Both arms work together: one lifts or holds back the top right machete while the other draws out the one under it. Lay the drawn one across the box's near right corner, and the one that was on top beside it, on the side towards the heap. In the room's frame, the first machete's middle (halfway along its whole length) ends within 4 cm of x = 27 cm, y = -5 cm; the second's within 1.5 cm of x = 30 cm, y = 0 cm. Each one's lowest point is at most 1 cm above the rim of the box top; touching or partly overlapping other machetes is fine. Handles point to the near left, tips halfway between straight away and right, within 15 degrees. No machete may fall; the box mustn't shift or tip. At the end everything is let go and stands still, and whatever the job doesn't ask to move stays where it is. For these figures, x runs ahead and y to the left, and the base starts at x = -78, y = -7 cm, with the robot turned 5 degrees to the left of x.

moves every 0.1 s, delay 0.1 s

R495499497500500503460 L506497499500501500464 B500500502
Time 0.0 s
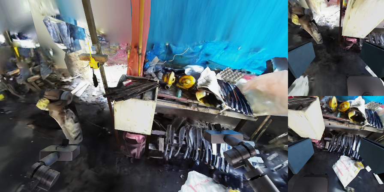C541 R600672368499566575600500501083e606636251 L397687353497568573600504501082e395638236 E500541

R490496495500500505460 L510494499499502500464
R482494489501501509475 L520488498498504500480
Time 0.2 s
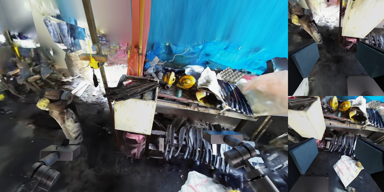C541 R598672367497566575600503501058e606636250 L399686353498568573600504500059e395638236 E500541

R474492484501501514493e512500485 L529482497498506500495
R470492480500501516500e515500483 L534479497497507500500
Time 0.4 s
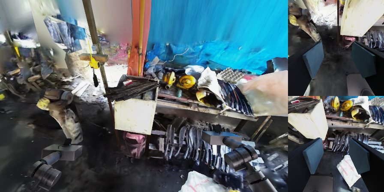C541 R593670364492565575599512500046e606636247 L404683352500570572600504496049e396638237 E500541

R471492479500501515500 L536479497497507501500
R468492480501501516500 L536478498498507500500
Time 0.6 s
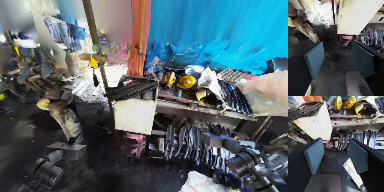C541 R587669359485564575597524499044e608636243 L412679350504572569599505490048e397639239 E500541

R468492480501501517500 L536478497497508500500
R469492479500502517500e491502477 L536477497497508501500
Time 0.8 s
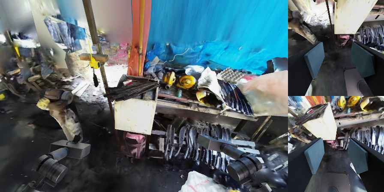C541 R581668356479562576594533499044e606637240 L417675350506573568599505486047e399639240 E500541

R469491479500502517500 L537477498498507500500
R468491479501501517500 L538478498498507500500
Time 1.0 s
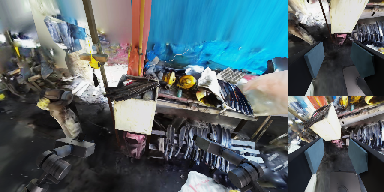C541 R573666350471558576587548497043e604637233 L428670349511575565597505478047e403639245 E500541

R469492479501501516500 L537478497497508500500
R469492479500501516500 L537477497497508500500e510495526
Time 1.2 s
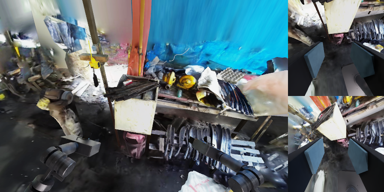C541 R565664345464553577580559497043e601637228 L436665348514577563596505472047e406638249 E500541

R468492480500501517500 L537477498497507500500e509493527
R468492480500501517500 L536477498498507500500
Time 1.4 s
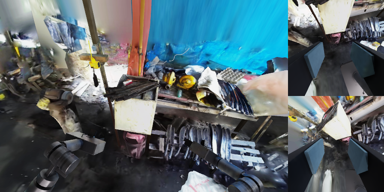C541 R558662340458548577572569496043e598637222 L444660347517578560594505466047e409637255 E500541

R469492479500502517500 L536477498498508500500
R469491479500502517500 L537478497497508500500
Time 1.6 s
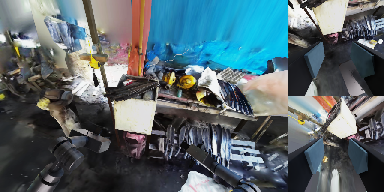C541 R551660336453542577562578495043e594636217 L452656346520579557592505461047e412635260 E500541

R469492479500501516500e495493478 L537477497497507500500e510486532
R469492479500501516500e498493480 L538477497497507501500e507483535
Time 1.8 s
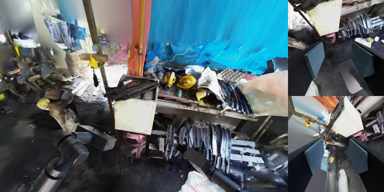C541 R544658331448535578551586495043e592634212 L460651345524581554589503455047e416633266 E500541

R469493478500501516500 L536477498498508501500
R469493479500501517500 L537476498498508500500
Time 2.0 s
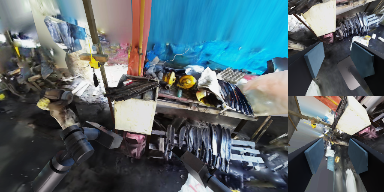C541 R537656327445528579539592495043e591633208 L468646344526582550587503450047e419629273 E500541

R469492479500501517500 L536477497497508501500
R469492479501501516500 L537477497497508500500e514476529
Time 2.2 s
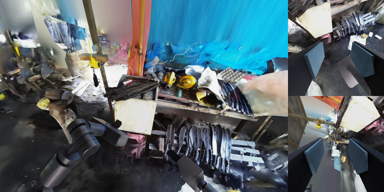C541 R530654322442520579526596494043e591631204 L476642343528584547583503445047e424625277 E500541

R469493479500501516500 L537477497497507500500e511473530
R471494480500501515500 L533478498498507501500
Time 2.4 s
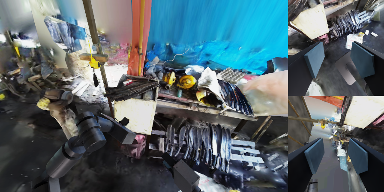C541 R522652317441512580513599495043e591631202 L484637342531585543580501440047e427620283 E500541

R472493482501501514500 L533478498498507500500
R480495487500501510500 L523484498498505500500e507478519
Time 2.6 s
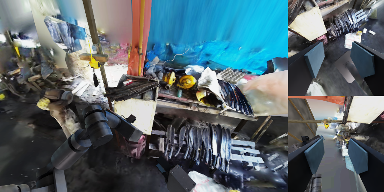C541 R516650313441505581501600495043e591630202 L492633342533586540576501435047e431615288 E500541

R487497492500500506500 L515490499499503500500e497482519
R494498497 L506495501
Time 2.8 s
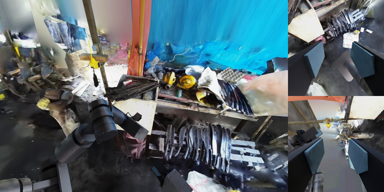C541 R512650310441501581494600494043e591630202 L497630341534586537574499433047e432611291 E500541

L501498501
R501498501
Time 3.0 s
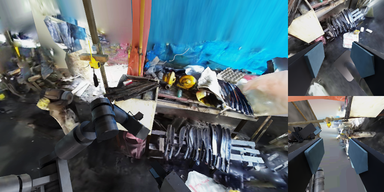C541 R511650309440500580493600494043e591630202 L498629341534586537573500432047e432610293 E500541

R501498501
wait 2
R500507501e499507500 L500507500e501506500
R500514501e499514500 L500514500e501513500
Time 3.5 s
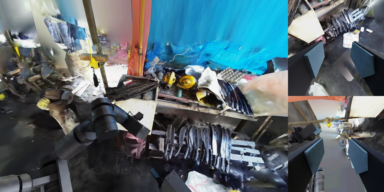C541 R511650309441500580493600494043e591630202 L498629341534586537573500432047e432610293 E500541

R500517500e500518500 L500517500e501517501
R500517500e500518500 L500517500e501517501
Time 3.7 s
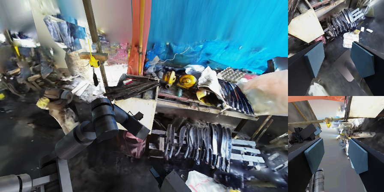C541 R511650309441500580493600494043e591630202 L498629341534586537573500432047e432610293 E500541

R500518500e500517500 L500518500e500517500
R500517500e500517500 L500518500e500517500
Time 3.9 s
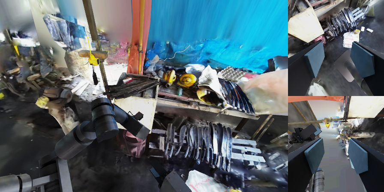C541 R511650309441500581493600494043e591630202 L498629341534586537573500432047e432610293 E500541

R500517500e500517499 L500517500e501517501
R500518500e500518500 L500517500e501517501
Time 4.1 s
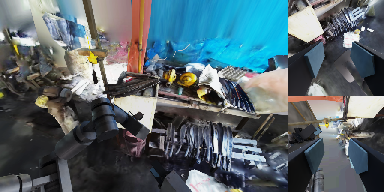C541 R511650309441500581493600494043e591630202 L498629341534586537573500432047e432610293 E500541

R500518500e500518500 L500518500e501517500
R500517500e500517500 L500518500e501517500
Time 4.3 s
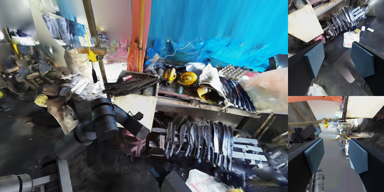C541 R511650309441500581493600494043e591630202 L498629341534586537573500432047e432610293 E500541

R500517500e500517500 L500517500e501517501
R500518500e500518500 L500517500e500517501
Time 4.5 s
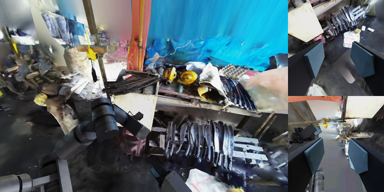C541 R511650309441500581493600494043e591630202 L498629341534586537573500432047e432610293 E500541

R500518500e500518500 L500518500e500517501
R500517500e500517499 L500518500e501517500
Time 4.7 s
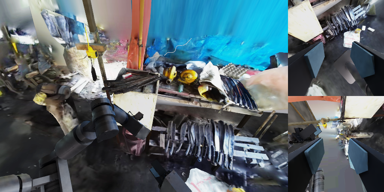C541 R511650309441500581493600494043e591630202 L498629341534586537573500432047e432610293 E500541

R500517500e500517500 L500518500e501517500
R500518500e500517500 L500517500e501517500
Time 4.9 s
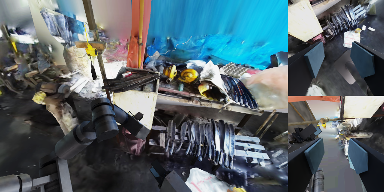C541 R511650309441500581493600494043e591630202 L498629341534586537573500432047e432610293 E500541

R500518500e500518500 L500517500e501517501
R500517500e500518499 L500518500e500517501
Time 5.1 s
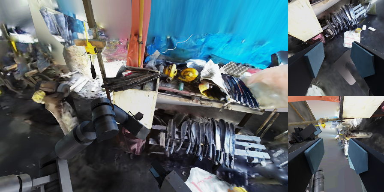C541 R511650309441500580493600494043e591630202 L498629341534586537573500432047e432610293 E500541

R500517500e500517500 L500518500e500517500
R500518500e501517500 L500517500e501517500
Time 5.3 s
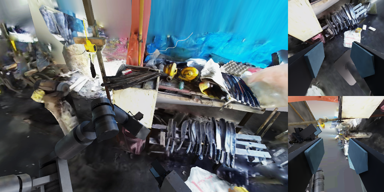C541 R511650309441500581493600494043e591630202 L498629341534586537573500432047e432610293 E500541

R500517500e500518500 L500517500e501517501
R501517500e500518499 L500518500e500517501
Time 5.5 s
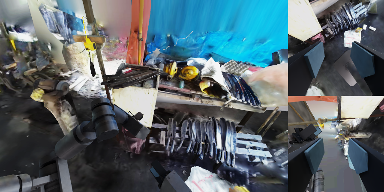C541 R511650309441500581493600494043e591630202 L498629341534586537573500432047e432610293 E500541

R501518500e500517500 L500518501e500517500
R500518500e500517500 L500517500e501517500
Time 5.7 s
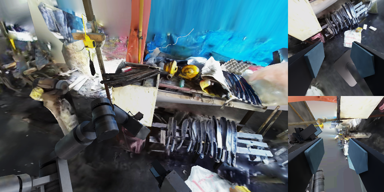C541 R511649310441500581493600495043e591630202 L498629341534586537574500432047e432610293 E500541

R500517500e500518500 L500517500e501517500
R500517500e500518500 L500518500e501517501
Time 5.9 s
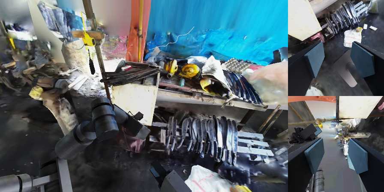C541 R511650309441500580493600494043e591630202 L498629341534586537574500432047e432610293 E500541

R500518500e500518500 L500518500e500517501
R500518499e500518500 L500518500e501517500
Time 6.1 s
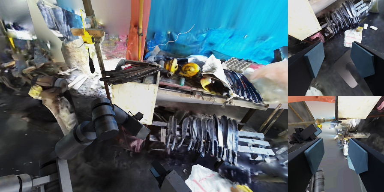C541 R511650310441500581493600494043e591630202 L498629341534586537574500432047e432610293 E500541

R500511500e500511500 L500511500e501511500
R500505500e500505500 L500505500e501504501
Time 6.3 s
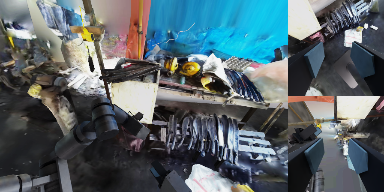C541 R511650310441500581493600494043e591630202 L498629341534586537574500432047e432609293 E500541

R500503500e500503500 L500503500e501502501
R500503500e500504500 L500503500e501503501
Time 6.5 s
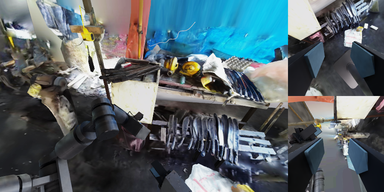C541 R511650309441500581493600494043e591630202 L498629341534586537574500432047e432610293 E500541

R500503500e500505499 L500503500e501503502
R500503500e499506499 L500503500e501503502
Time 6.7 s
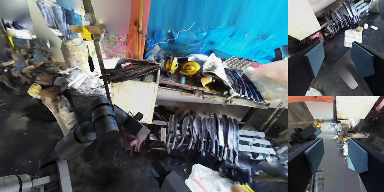C541 R511650310441500581493600494043e591630202 L498629341534586537574500432047e432610293 E500541

R500503500e499504499 L500503500e501503501
R500502500e500503500 L500502500e501502501
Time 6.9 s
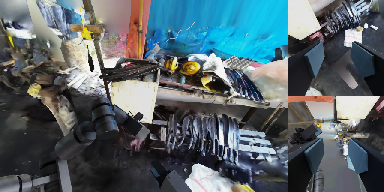C541 R511650310441500581493600495043e591630202 L498629341534586537573500432047e432610293 E500541

R500503500e500504500 L500503500e501503501
R500503500e500505499 L500503500e501503501
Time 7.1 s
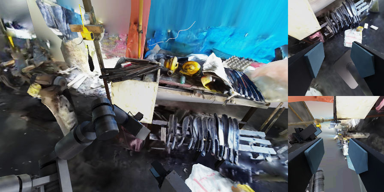C541 R511650310441500581493600495043e591630202 L498629341534586537573500432047e432610293 E500541

R500503500e500506499 L500503500e502504502
R500503500e500505499 L500503501e501503501
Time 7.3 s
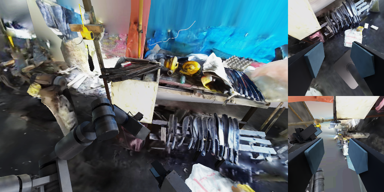C541 R511650310441500581493600495043e591630202 L497630341534586537574500432047e432610293 E500541

R500503500e500504499 L500503500e501502501
Re500503499 L500502500e501502501
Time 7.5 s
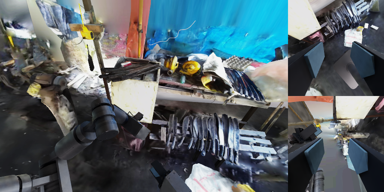C541 R511650309441500581493600494043e591630202 L498629341534586537574500432047e432610293 E500541

Re500503499 Le501501502
Re500503499 Le501501502
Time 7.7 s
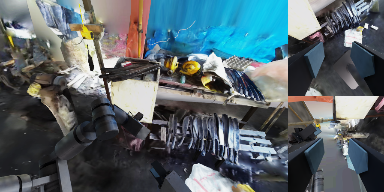C541 R511650309441500581493600494043e591630202 L498629341534586537574500432047e432610293 E500541

Re500503499 Le501501502
Re500503499 Le502501502
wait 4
B505501499
B509503498
B514504498
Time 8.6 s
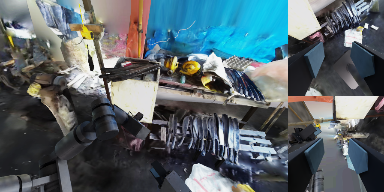C541 R511651309441500581493600494043e591630202 L498630341534586537574500432047e432610293 E500541

B517506498
B518506498
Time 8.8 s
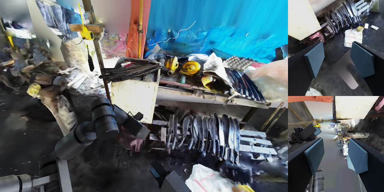C541 R511651309441500581493600494043e591630202 L498630341534586537574500432047e432610293 E500541

B518507498
B518507498
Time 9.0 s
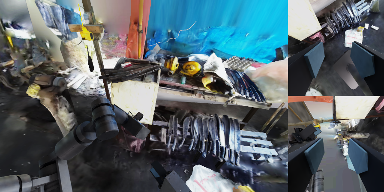C541 R511651309441500581493600494043e591630202 L498630341534586537574500432047e432610293 E500541

B518507498
B518507498
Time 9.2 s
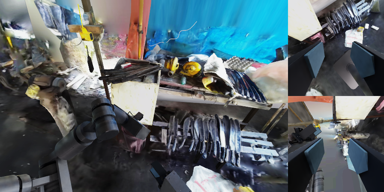C541 R511651309441500581493600494043e591630202 L498630341534586537574500432047e432610293 E500541

B518506498
B518506497
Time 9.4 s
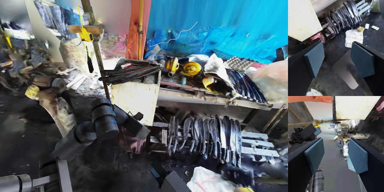C541 R511651309441500581493600494043e591630202 L498630341534586537574500432047e432610293 E500541

B518506497
B518507497
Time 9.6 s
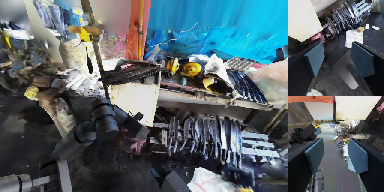C541 R511651309441500581493600494043e591630202 L498630341534586537574500432047e432610293 E500541

B518507498
B518507498
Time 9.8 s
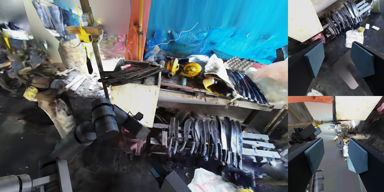C541 R511651309441500581493600494043e591630202 L498630341534586537574500432047e432610293 E500541

B518507498
B518507498
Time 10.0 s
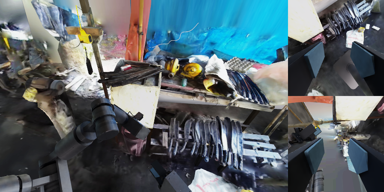C541 R511651309441500581493600494043e591630202 L498630341534586537574500432047e432610293 E500541

B518507497
B518506497
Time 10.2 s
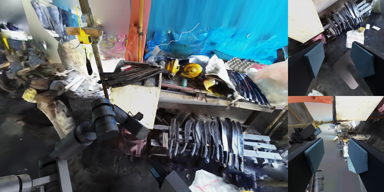C541 R511651309441500581493600494043e591630202 L498630341534586537574500432047e432610293 E500541

B518506497
B518506498
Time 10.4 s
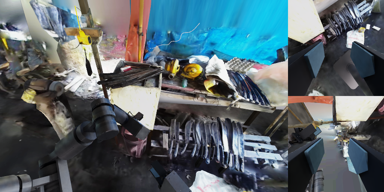C541 R511651309441500581493600494043e591630202 L498630341534586537574500432047e432610293 E500541

B518507498
B518507498
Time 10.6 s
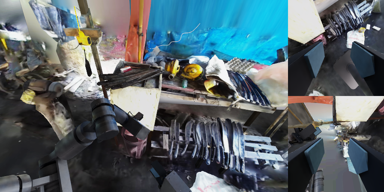C541 R511651309441500581493600494043e591630202 L498630341534586537574500432047e432610293 E500541

B518507498
B518507497
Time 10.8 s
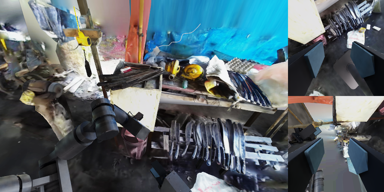C541 R511651309441500581493600494043e591630202 L498630341534586537574500432047e432610293 E500541

B518507497
B518506497
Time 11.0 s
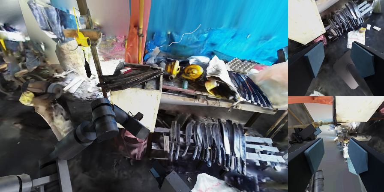C541 R511651309441500581493600494043e591630202 L498630341534586537574500432047e432610293 E500541

B518506498
B518506498
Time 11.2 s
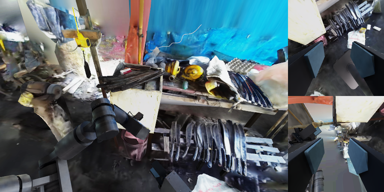C541 R511651309441500581493600494043e591630202 L498630341534586537574500432047e432610293 E500541

B518507498
B518507498
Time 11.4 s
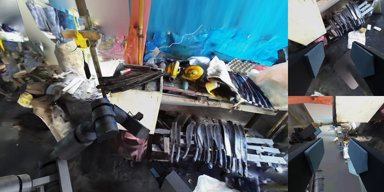C541 R511651309441500581493600494043e591630202 L498630341534586537574500432047e432610293 E500541

B518507497
B518507497
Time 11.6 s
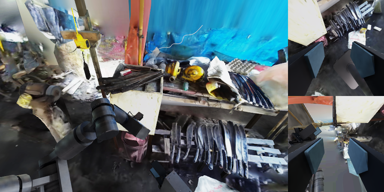C541 R511651309441500581493600494043e591630202 L498630341534586537574500432047e432610293 E500541

B518507497
B518507498
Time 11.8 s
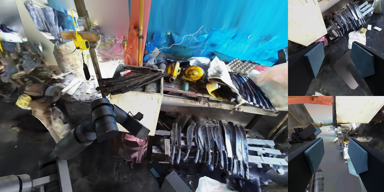C541 R511651309441500581493600494043e591630202 L498630341534586537574500432047e432610293 E500541

B518506498
B518506498
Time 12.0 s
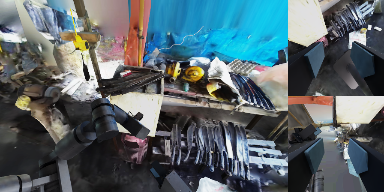C541 R511651309441500581493600494043e591630202 L498630341534586537574500432047e432610293 E500541

B518506498
B518507497
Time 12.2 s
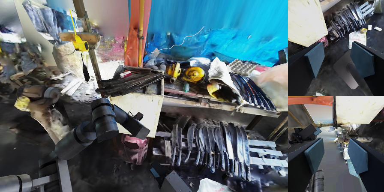C541 R511651309441500581493600494043e591630202 L498630341534586537574500432047e432610293 E500541

B518507497
B518507498
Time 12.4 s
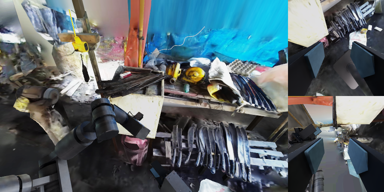C541 R511651309441500581493600494043e591630202 L498630341534586537574500432047e432610293 E500541

B518507498
B517507498
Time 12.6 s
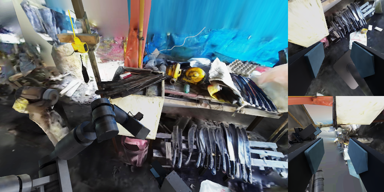C541 R511651309441500581493600494043e591630202 L498630341534586537574500432047e432610293 E500541

B517507497
B517506497
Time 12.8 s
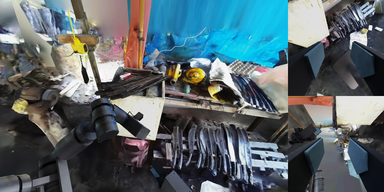C541 R511651309441500581493600494043e591630202 L498630341534586537574500432047e432610293 E500541

B518506498
B518506498
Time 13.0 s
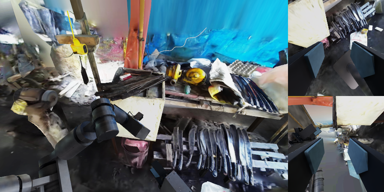C541 R511651309441500581493600494043e591630202 L498630341534586537574500432047e432610293 E500541

B518507498
B518507497
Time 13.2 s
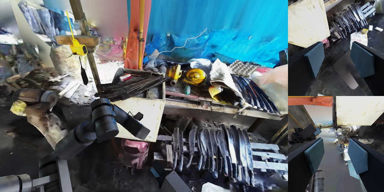C541 R511651309441500581493600494043e591630202 L498630341534586537574500432047e432610293 E500541

B518507497
B518507497
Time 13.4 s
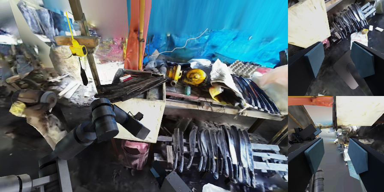C541 R511651309441500581493600494043e591630202 L498630341534586537574500432047e432610293 E500541

B518507498
B518507498
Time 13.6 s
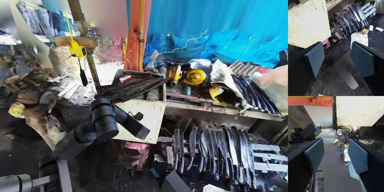C541 R511651309441500581493600494043e591630202 L498630341534586537574500432047e432610293 E500541

B518507498
B518506498
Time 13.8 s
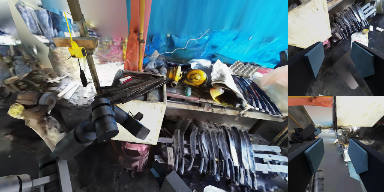C541 R511651309441500581493600494043e591630202 L498630341534586537574500432047e432610293 E500541

B518506498
B518506497
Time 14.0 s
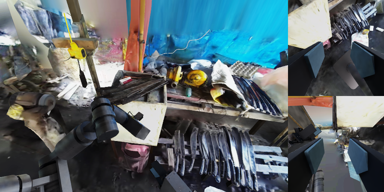C541 R511651309441500581493600494043e591630202 L498630341534586537574500432047e432610293 E500541

B518507497
B518507497
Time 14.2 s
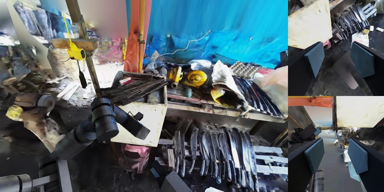C541 R511651309441500581493600494043e591630202 L498630341534586537574500432047e432610293 E500541

B518507498
B518507498
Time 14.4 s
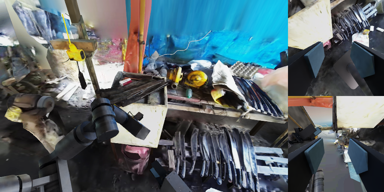C541 R511651309441500581493600494043e591630202 L498630341534586537574500432047e432610293 E500541

B518507498
B518507498
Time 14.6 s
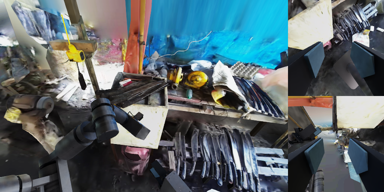C541 R511651309441500581493600494043e591630202 L498630341534586537574500432047e432610293 E500541

B518507498
B518506497
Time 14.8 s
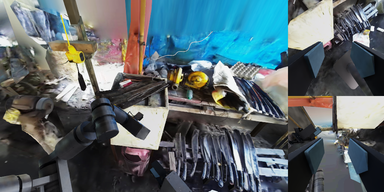C541 R511651309441500581493600494043e591630202 L498630341534586537574500432047e432610293 E500541

B518506497
B518506497
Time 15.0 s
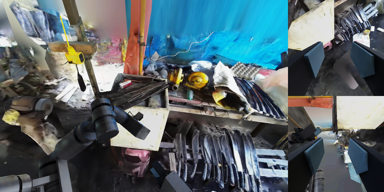C541 R511651309441500581493600494043e591630202 L498630341534586537574500432047e432610293 E500541

B518507498
B518507498
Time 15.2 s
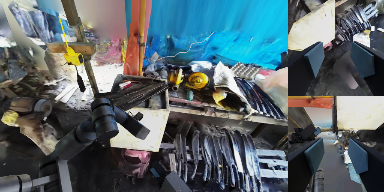C541 R511651309441500581493600494043e591630202 L498630341534586537574500432047e432610293 E500541

B518507498
B518507498
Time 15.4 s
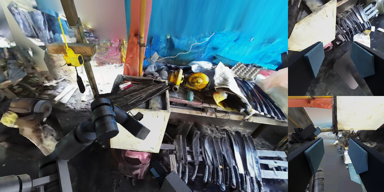C541 R511651309441500581493600494043e591630202 L498630341534586537574500432047e432610293 E500541

B517507497
B517507497
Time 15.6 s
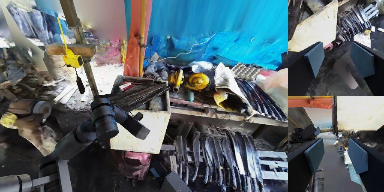C541 R511650309441500581493600494043e591630202 L498630341534586537574500432047e432610293 E500541

B517507497
B518506498
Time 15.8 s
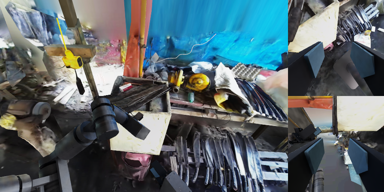C541 R511650309441500581493600494043e591630202 L498630341534586537574500432047e432610293 E500541

B518506498
B518506498
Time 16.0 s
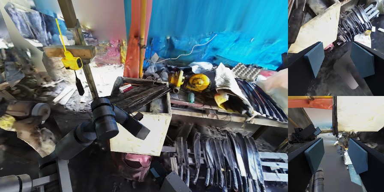C541 R511650309441500581493600494043e591630202 L498630341534586537574500432047e432610293 E500541

B518507498
B518507497
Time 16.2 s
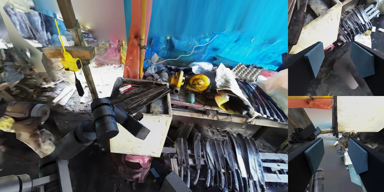C541 R511650309441500581493600494043e591630202 L498630341534586537574500432047e432610293 E500541

B518507497
B518507497
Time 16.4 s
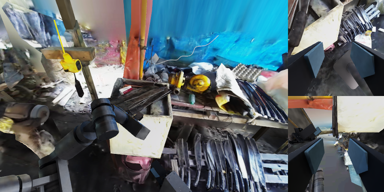C541 R511650309441500581493600494043e591630202 L498630341534586537574500432047e432610293 E500541

B518507498
B518507498
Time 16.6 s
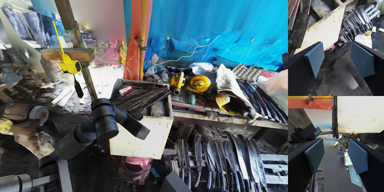C541 R511650309441500581493600494043e591630202 L498630341534586537574500432047e432610293 E500541

B518507498
B518506498
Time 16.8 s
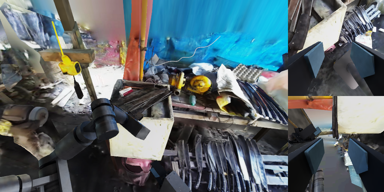C541 R511650309441500581493600494043e591630202 L498630341534586537574500432047e432610293 E500541

B518506498
B518506498
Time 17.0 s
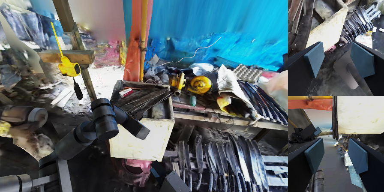C541 R511650309441500581493600494043e591630202 L498630341534586537574500432047e432610293 E500541

B518507497
B518507497
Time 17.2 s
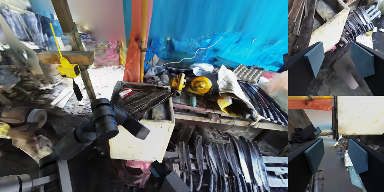C541 R511650309441500581493600494043e591630202 L498630341534586537574500432047e432610293 E500541

B518507497
B518507498
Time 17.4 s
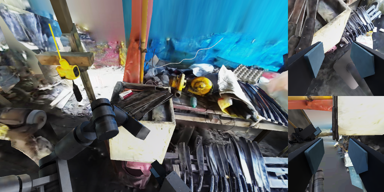C541 R511650309441500581493600494043e591630202 L498630341534586537574500432047e432610293 E500541

B518507498
B518507498
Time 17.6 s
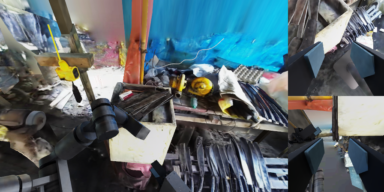C541 R511650309441500581493600494043e591630202 L498630341534586537574500432047e432610293 E500541

B518507498
B518507497
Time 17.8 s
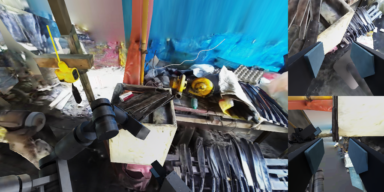C541 R511650309441500581493600494043e591630202 L498630341534586537574500432047e432610293 E500541

B517506497
B517506498
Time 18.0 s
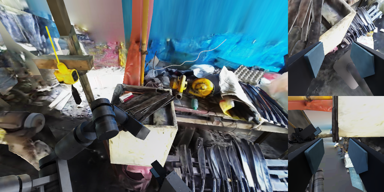C541 R511650309441500581493600494043e591630202 L498630341534586537574500432047e432610293 E500541

B517506498
B518507498
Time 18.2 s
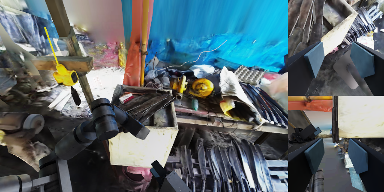C541 R511650309441500581493600494043e591630202 L498630341534586537574500432047e432610293 E500541

B518507498
B518507497
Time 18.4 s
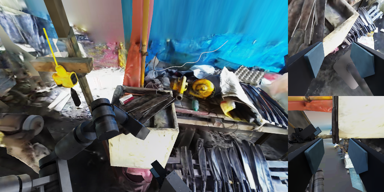C541 R511650309441500581493600494043e591630202 L498630341534586537574500432047e432610293 E500541

B518507497
B518507498
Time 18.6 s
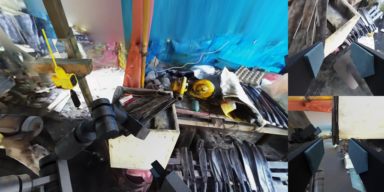C541 R511650309441500581493600494043e591630202 L498630341534586537574500432047e432610293 E500541

B518507498
B518507498
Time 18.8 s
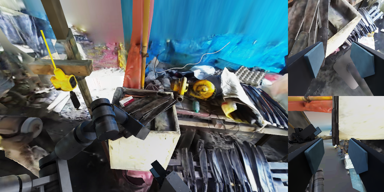C541 R511650309441500581493600494043e591630202 L498630341534586537574500432047e432610293 E500541

B518507497
B518506497
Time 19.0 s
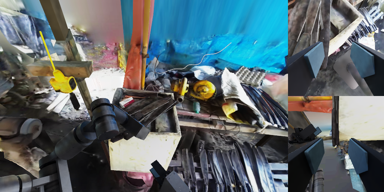C541 R511650309441500581493600494043e591630202 L498630341534586537574500432047e432610293 E500541

B518506497
B518506498
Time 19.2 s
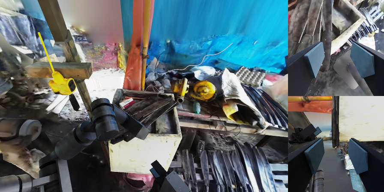C541 R511650309441500581493600494043e591630202 L498630341534586537574500432047e432610293 E500541

B518507498
B513506498
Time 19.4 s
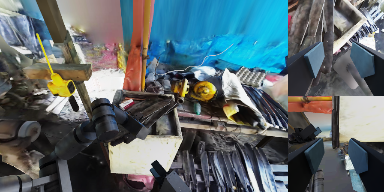C541 R511650309441500581493600494043e591630202 L498630341534586537574500432047e432610293 E500541

B508504499
hold
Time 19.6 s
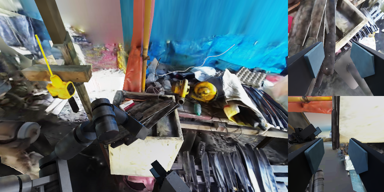C541 R511650309441500581493600494043e591630202 L498630341534586537574500432047e432610292 E500541

hold
hold
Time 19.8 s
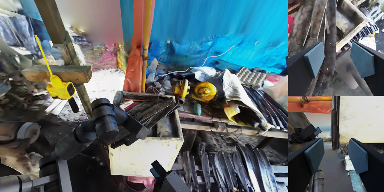C541 R511650309441500581493600494043e591630202 L498630341534586537574500432047e432610293 E500541

hold
L501504503
L502507506
L505514510
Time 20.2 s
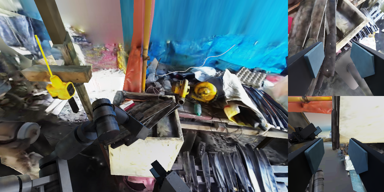C541 R511650309441500581493600494043e591630202 L498630342534586537573500432047e432610293 E500541

L506519514501500499500e489499506
L506521515e488499506
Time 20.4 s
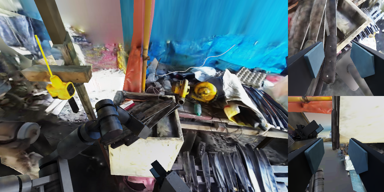C541 R511650309441500581493600494043e591630202 L500634344535586537573500432047e431610293 E500541

L505521516
L504515511501500500500
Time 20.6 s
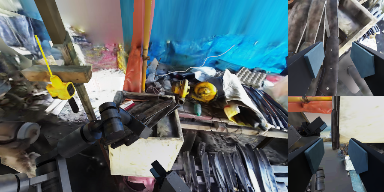C541 R511650309441500581493600494043e591630202 L501639348535586538573499432047e428610294 E500541

L502510507
L501506503
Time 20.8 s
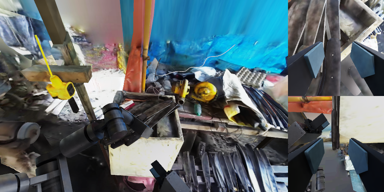C541 R511650309441500581493600494043e591630202 L502641350536585539573500432047e429610294 E500541

hold
hold
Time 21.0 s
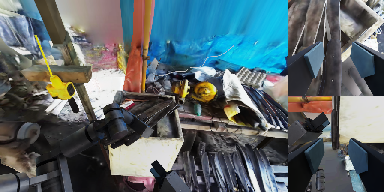C541 R511650309441500581493600494043e591630202 L502642351536585539573500432047e429610294 E500541

hold
L500502500
L500504501
L500507500
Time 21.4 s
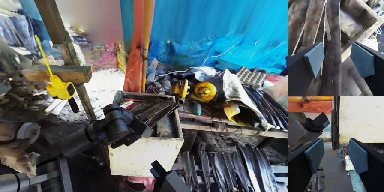C541 R511650309441500581493600494043e591630202 L502642351536585539573500432047e428610294 E500541

L500510500
L501509499
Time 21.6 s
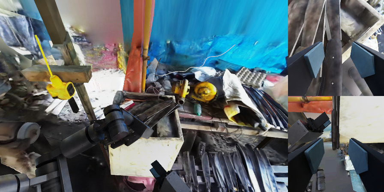C541 R511650309441500581493600494043e591630202 L502644351536585539573500432047e428611293 E500541

L502507499
L503505498
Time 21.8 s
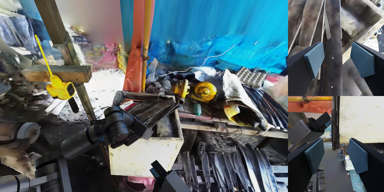C541 R511650309441500581493600494043e591630202 L502645351536585539573500432047e428611293 E500541

L503503497
L504505496500499499500
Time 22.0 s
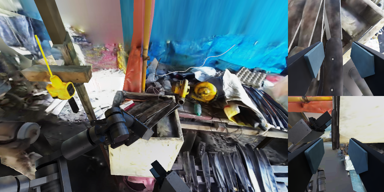C541 R511650309441500581493600494043e591630202 L503646351536585540573501432047e428612292 E500541

L504507497
L503509497
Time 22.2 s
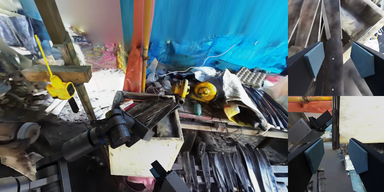C541 R511650309441500581493600494043e591630202 L504647350536585540574500433047e429612292 E500541

L503509498500499500500
L502510499
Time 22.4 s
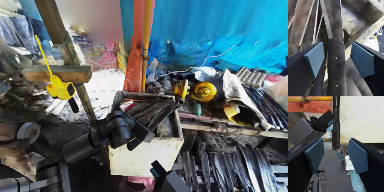C541 R511650309441500581493600494043e591630202 L504649350536585540574500433047e429613291 E500541

L501510499
L500507500
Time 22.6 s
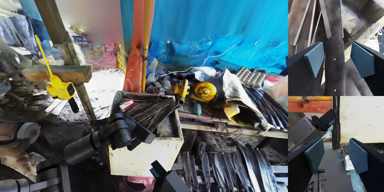C541 R511650309441500581493600494043e591630202 L505650349536585540574500433047e429613290 E500541

L500505500
L500503500
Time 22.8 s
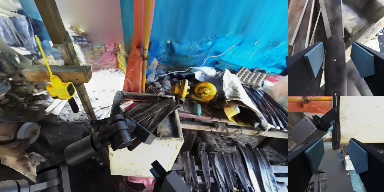C541 R511650309441500581493600494043e591630202 L505651350536584540574500433047e429614290 E500541

hold
hold
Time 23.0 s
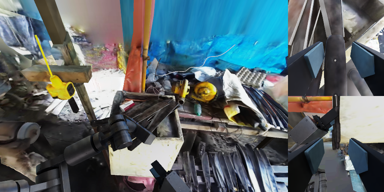C541 R511650309441500581493600494043e591630202 L505652350536584540574500433047e429614290 E500541

hold
R498500500 L500501500500499500460
R495501501 L500501500500499500460
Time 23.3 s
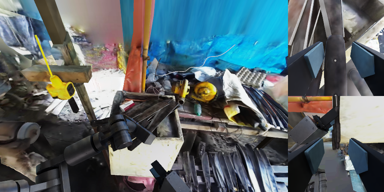C541 R511650309441500581493600494043e591630202 L505652350535584540575501433042e429614290 E500541

R491501502 L501501499500500500463
R488501502 L500501499500500500463
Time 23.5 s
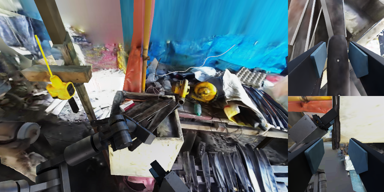C541 R510651310441501581493600494043e589630203 L505652350535584541575501434038e429614290 E500541

R486501503 L500500499500500500463
R485501503
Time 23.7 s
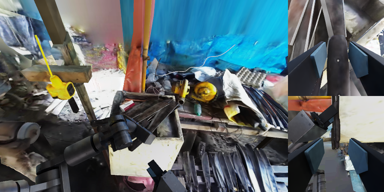C541 R507651310441501581493600494043e587630204 L505652350535584541575501433038e429614290 E500541

R484501503 L502498499499503499490
R484502503 L502496498499505500490
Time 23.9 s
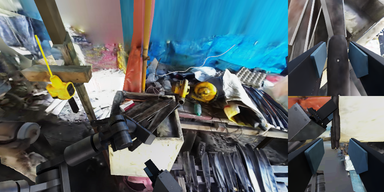C541 R504651311441501581493600494043e584630205 L505652349536584540574500433038e429614290 E500541

R485502503 L502494499500506500490
R485501503 L503493499501507500490
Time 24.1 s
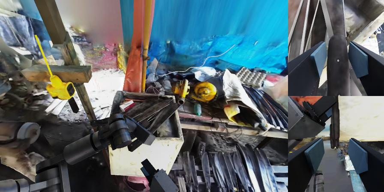C541 R501652311441501581493600494043e581630206 L506652348537585537571499430038e428613291 E500541

R485501503 L504487503501505500490
R485501503500501500500 L506481507500504500490
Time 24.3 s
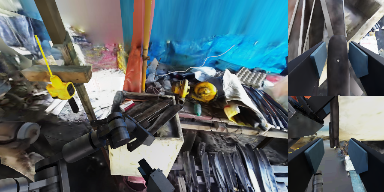C541 R498652312441501581493600494043e579630207 L506651347539585535568499427038e428613291 E500541

R484501503 L508476510
R491501502e500503509 L505484507e506490507
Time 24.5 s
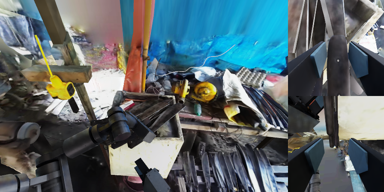C541 R494652312441501581493600494043e576630208 L507646349539586533566499425038e429609294 E500541

R491501502e501504510 L505483507
R493501502e499502507 L503488505e503491506
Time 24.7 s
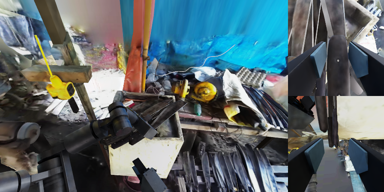C541 R492652313442501581493600494043e575630210 L508643351540586533566499425038e430607296 E500541

R498500501e502502504 L502494502e500497503
R491500507 L503490505
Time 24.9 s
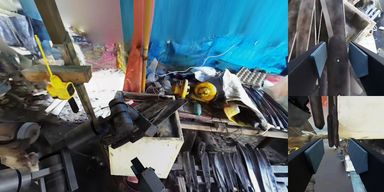C541 R490652313441501581493600494043e575631212 L509641352540585533566499425038e431605297 E500541

R491500506e495502510 L503489505e503491506
R497499502e503503506 L502495502e500497503
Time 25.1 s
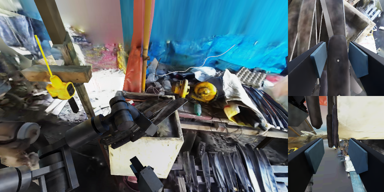C541 R489652315441501581493600494043e574631213 L509639352540586533566499425038e432603298 E500541

R491502507 L503489505
R481501518 L504485507
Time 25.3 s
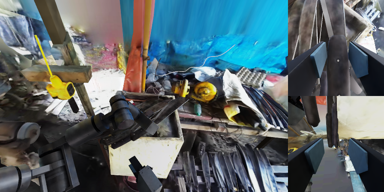C541 R488653315441501581493600494043e574632215 L510638353540586533566499425038e432602298 E500541

R476499524 L505487506
R476498525 L502494503
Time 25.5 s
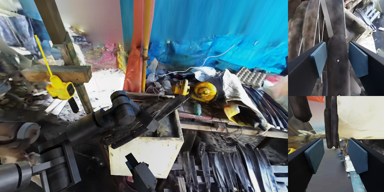C541 R483653320441501581493600494043e570632220 L511635354540586533566499425038e433600300 E500541

R477498524 L501497501e494494506
R483499517 Le493495506
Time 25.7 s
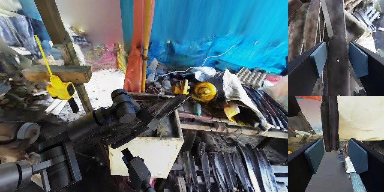C541 R478653325442501581493600494043e567632228 L511634355540585533566499425038e433598300 E500541

R489498511 L499499501
R495499506
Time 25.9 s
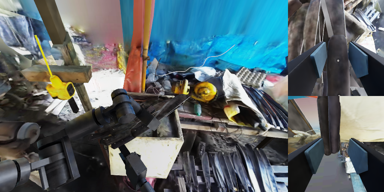C541 R475653328442500581493600494043e567632235 L511634355540585533566499425038e432597301 E500541

R499500502
hold
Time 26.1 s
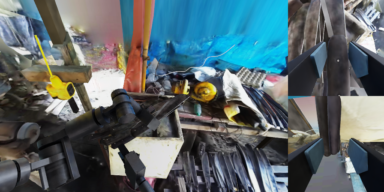C541 R474652329441500581493600494043e566631237 L511634355540585534566499425038e432597301 E500541

hold
hold
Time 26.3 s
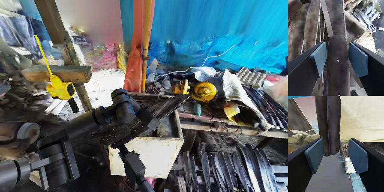C541 R474653329441500581493600494043e566631237 L511634355540585534566499425038e432597301 E500541

hold
R498499502500500501495
R496498505500500500495
R494498508
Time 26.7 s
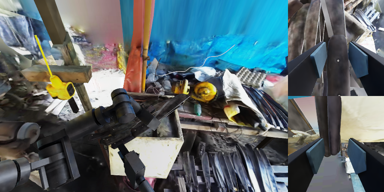C541 R474652330442500581493600494040e566631238 L511634355540585534566499425038e432597301 E500541

R493498509
R493499508
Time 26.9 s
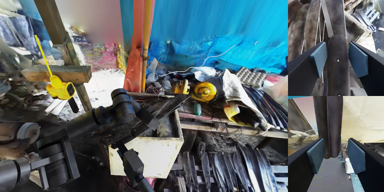C541 R472652332442501581493600494040e566631242 L511634355540585534566499425038e432597301 E500541

R494499507
R496499505
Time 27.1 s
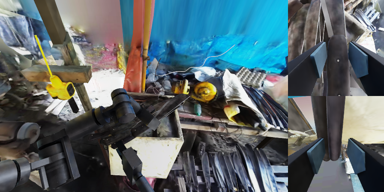C541 R471652333442501581493600494039e566630245 L511633355540585534566499425038e432597301 E500541

R497500504
R498501502500500500461
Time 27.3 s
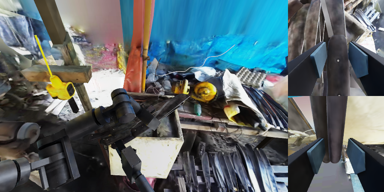C541 R470652334442500581493600495039e565630247 L511633355540585534566499425038e432597301 E500541

R499500501500500500461
R500500500500500500478
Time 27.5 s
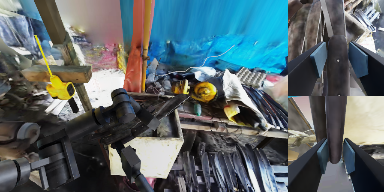C541 R470652335442501581493600494024e565629249 L511633355540585534566499425038e432597301 E500541

R500500500500500500478
R500500500500500500478
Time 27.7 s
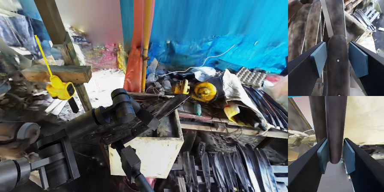C541 R470652335442501581493600494024e565629249 L511633355540585534566499425038e432597301 E500541

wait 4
R502501497
R503501495
R506500490
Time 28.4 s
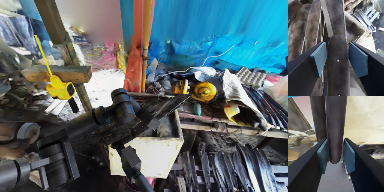C541 R470652334441501581493600494024e566630248 L511633355540585534566499425038e432597301 E500541

R509500485
R510501483e516508490
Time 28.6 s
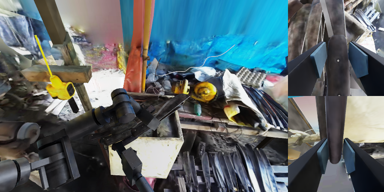C541 R471651331441500581493600494024e568631246 L511633355540585534566499425038e432597301 E500541

R510501482e516507491
R511500483
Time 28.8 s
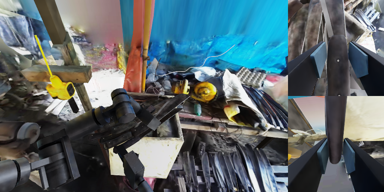C541 R474651328442500581493600494024e571632243 L511633355540585534566499425038e432597302 E500541

R512500485
R517499491
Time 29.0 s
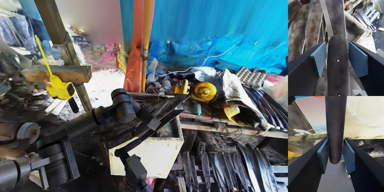C541 R476651324441501581493600494024e574634240 L511633355540585534566499425038e432597302 E500541

R521497497
R527497504500499499490
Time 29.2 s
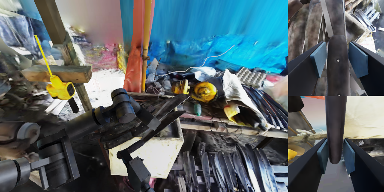C541 R480650323441500581492600494024e577635235 L511633355540585534566499425038e432597302 E500541

R532499509
R535502510500499499490
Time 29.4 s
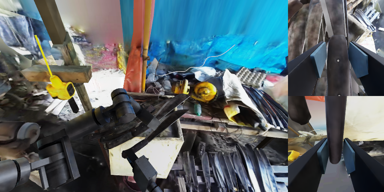C541 R486650323440501580492599493024e578635228 L511633355540585534566499425038e432597302 E500541

R536502511501497499490
R534503511501497499490e522504497
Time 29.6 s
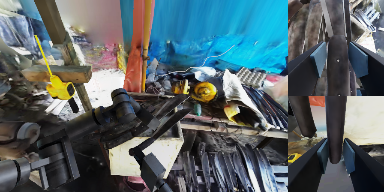C541 R493650326439501579492599493024e582635225 L511633355540585534566499425038e432597302 E500541

R531503510e519503497
R521505506500499499490
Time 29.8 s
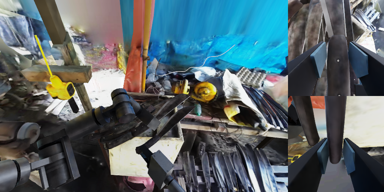C541 R499650328437501578492599493024e586636225 L511633355540585534566499425038e432597302 E500541

R511506503
R504505501
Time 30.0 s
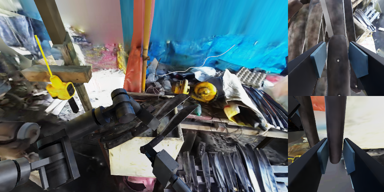C541 R504651329436501577494600493024e591637226 L511633355540585534566499425038e432597302 E500541

R501503500
R500502500e496500497
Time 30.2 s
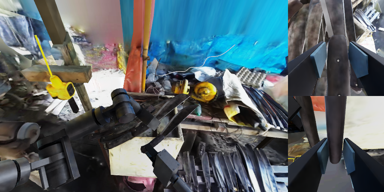C541 R505651329436500577493600494024e593637228 L511633355540585534566499425038e432597302 E500541

Re495500496
hold
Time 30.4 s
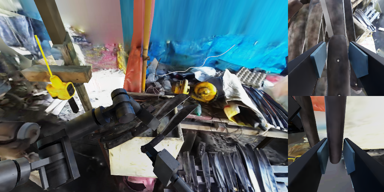C541 R505651330436500577493600494024e592637227 L511633355540585534566499425038e432597302 E500541

hold
hold
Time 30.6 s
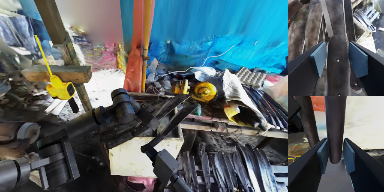C541 R505651330436500577493600494024e592637227 L511633355540585534566499425038e432597302 E500541

hold
hold
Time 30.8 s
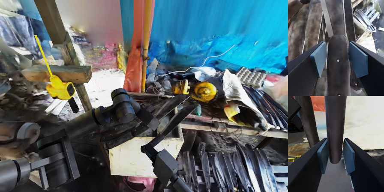C541 R505651330436500577493600494024e592637227 L511633355540585534566499425038e432597302 E500541

R500501500500500500523
R500501500500500500523
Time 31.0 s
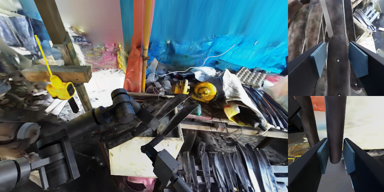C541 R505651330436500577493600494027e592637227 L511633355540585534566499425038e432597302 E500541

R500500500500500500515
hold
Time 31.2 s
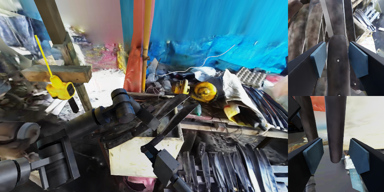C541 R505651330436500577493600494046e592637227 L511633355540585534566499425038e432597302 E500541

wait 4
R503501497 L500505500
R506501493 L499509500
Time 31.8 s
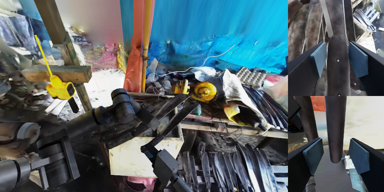C541 R505652330436500577493600494046e592637227 L511634355540585534566499425038e432597301 E500541

R511501487 L499518500500499500490
R514501482 L500525500500498500490
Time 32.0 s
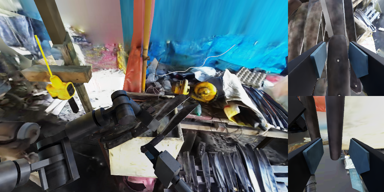C541 R507652328436500577493600494046e594637225 L511636355540585534566499425038e432599301 E500541

R517502480 L499528499
R518501479 L499529499500498500490
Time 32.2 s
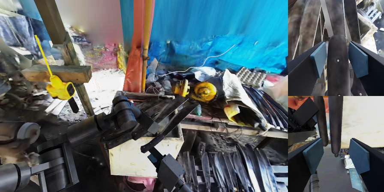C541 R510652324436500577493600494046e598636222 L511642355540585535567499426038e431601299 E500541

R522502481e521495482 L499524499
R525502483 L500521498
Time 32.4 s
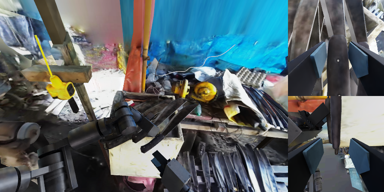C541 R514651319436500577493600494046e602635218 L511647355539585536568499427038e431604298 E500541

R526502485500500499537 L500514500
R527502486500500499537 L500510500
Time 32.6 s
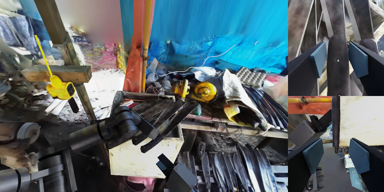C541 R520652316437500577493600494054e608634215 L511651355539585536568499427038e431606297 E500541

R520501490500500500521 L500507500e504505494
R513502493 L499504499e504505494
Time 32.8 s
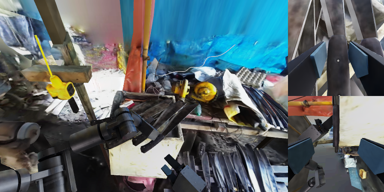C541 R524652314437501577494600494080e612632214 L511652355539585536568500427038e431606296 E500541

R506501497 L501502498
hold
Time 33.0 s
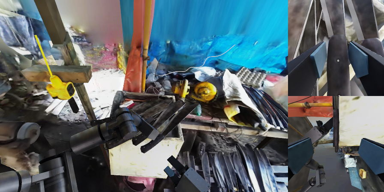C541 R528652312437500577493600494083e616631213 L511652356539585537568500427038e431607295 E500541

hold
hold
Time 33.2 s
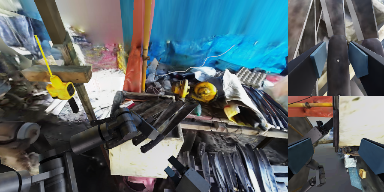C541 R528652312437500577493600494083e617631213 L511652356539584537568500427038e432607295 E500541

hold
L500501500500500501514
L500501500500500501510
L500500500500500500506
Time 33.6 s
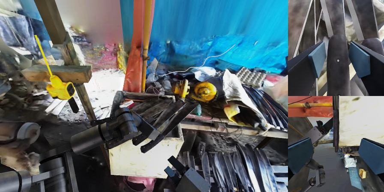C541 R528652312437500577493600494083e617631213 L511652355539585536568500427046e432607295 E500541

hold
hold
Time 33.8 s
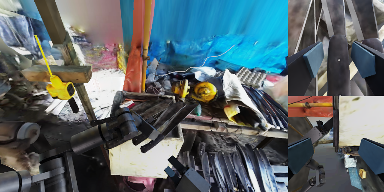C541 R528652312437500577493600494083e616631213 L511652355539585536568500427048e432607295 E500541

hold
hold
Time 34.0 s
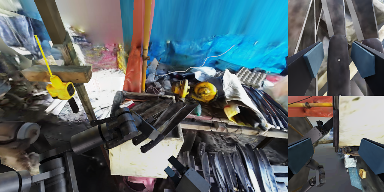C541 R528652312437500577493600494083e616631213 L511652355539585536568500427048e432607295 E500541

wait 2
L499497500
L499493499
L499485498
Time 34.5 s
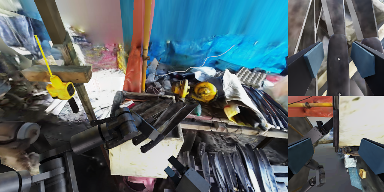C541 R528652312437500577493600494083e616631213 L511652355538585536568500427048e432607295 E500541

L498479498
L494477494
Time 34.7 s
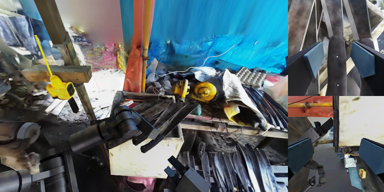C541 R528652312437500577493600494083e616631213 L511648354538585536568500426048e432606296 E500541

L491477489
L485478482500500499534
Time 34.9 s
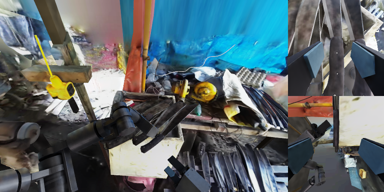C541 R528652312437500577493600494083e616631213 L509643352538585536568500427048e431606296 E500541

L479480475500500500534
L478482473500500500519
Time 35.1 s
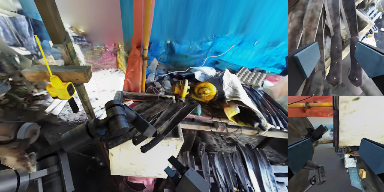C541 R528652312437500577493600494083e616631213 L505637348539585536568500427072e428607296 E500541

L479483473
L484488480
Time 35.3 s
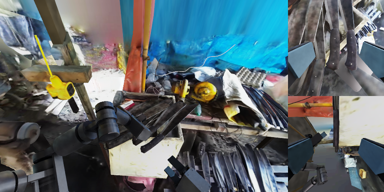C541 R528652312437500577493600494083e616631213 L500633342539585536568500427082e426609296 E500541

L490493488
L495497494
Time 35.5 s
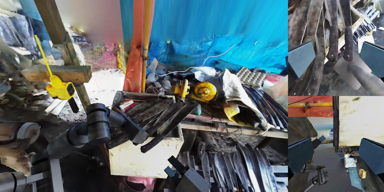C541 R528652312437500577493600494083e616631213 L497631338539585536568500427082e424610295 E500541

hold
hold
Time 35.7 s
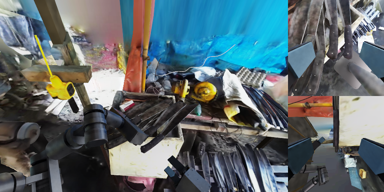C541 R528652312437500577493600494083e616631213 L496630337539585536568500427082e424610295 E500541

hold
hold
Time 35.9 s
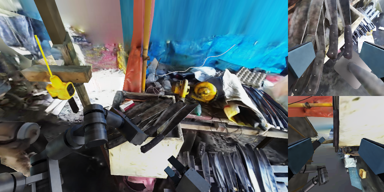C541 R528652312437500577493600494083e616631213 L496630337539585536568500427082e424610295 E500541

hold
hold
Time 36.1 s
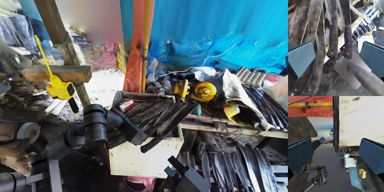C541 R528652312437500577493600494083e616631213 L496630337539585536568500427082e424610295 E500541

hold
hold
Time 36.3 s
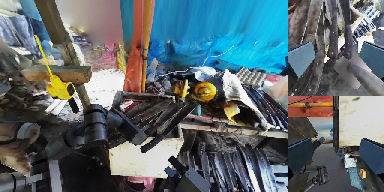C541 R528652312437500577493600494083e616631213 L496630337539585536568500427082e424610295 E500541

hold
hold
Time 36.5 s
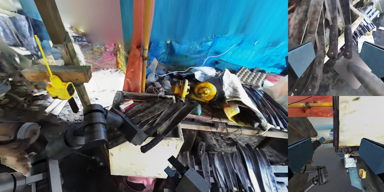C541 R528652312437500577493600494083e616631213 L496630337539585536568500427082e423610295 E500541

hold
hold
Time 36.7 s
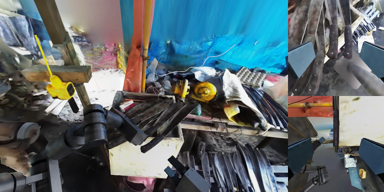C541 R528652312437500577493600494083e616631213 L496630337539585536568500427082e423610295 E500541

hold
hold
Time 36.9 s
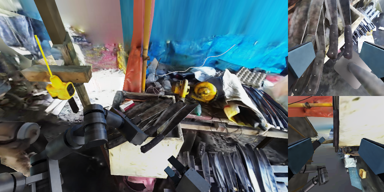C541 R528652312437500577493600494083e616631213 L496630337539585536568500427082e423610295 E500541

done
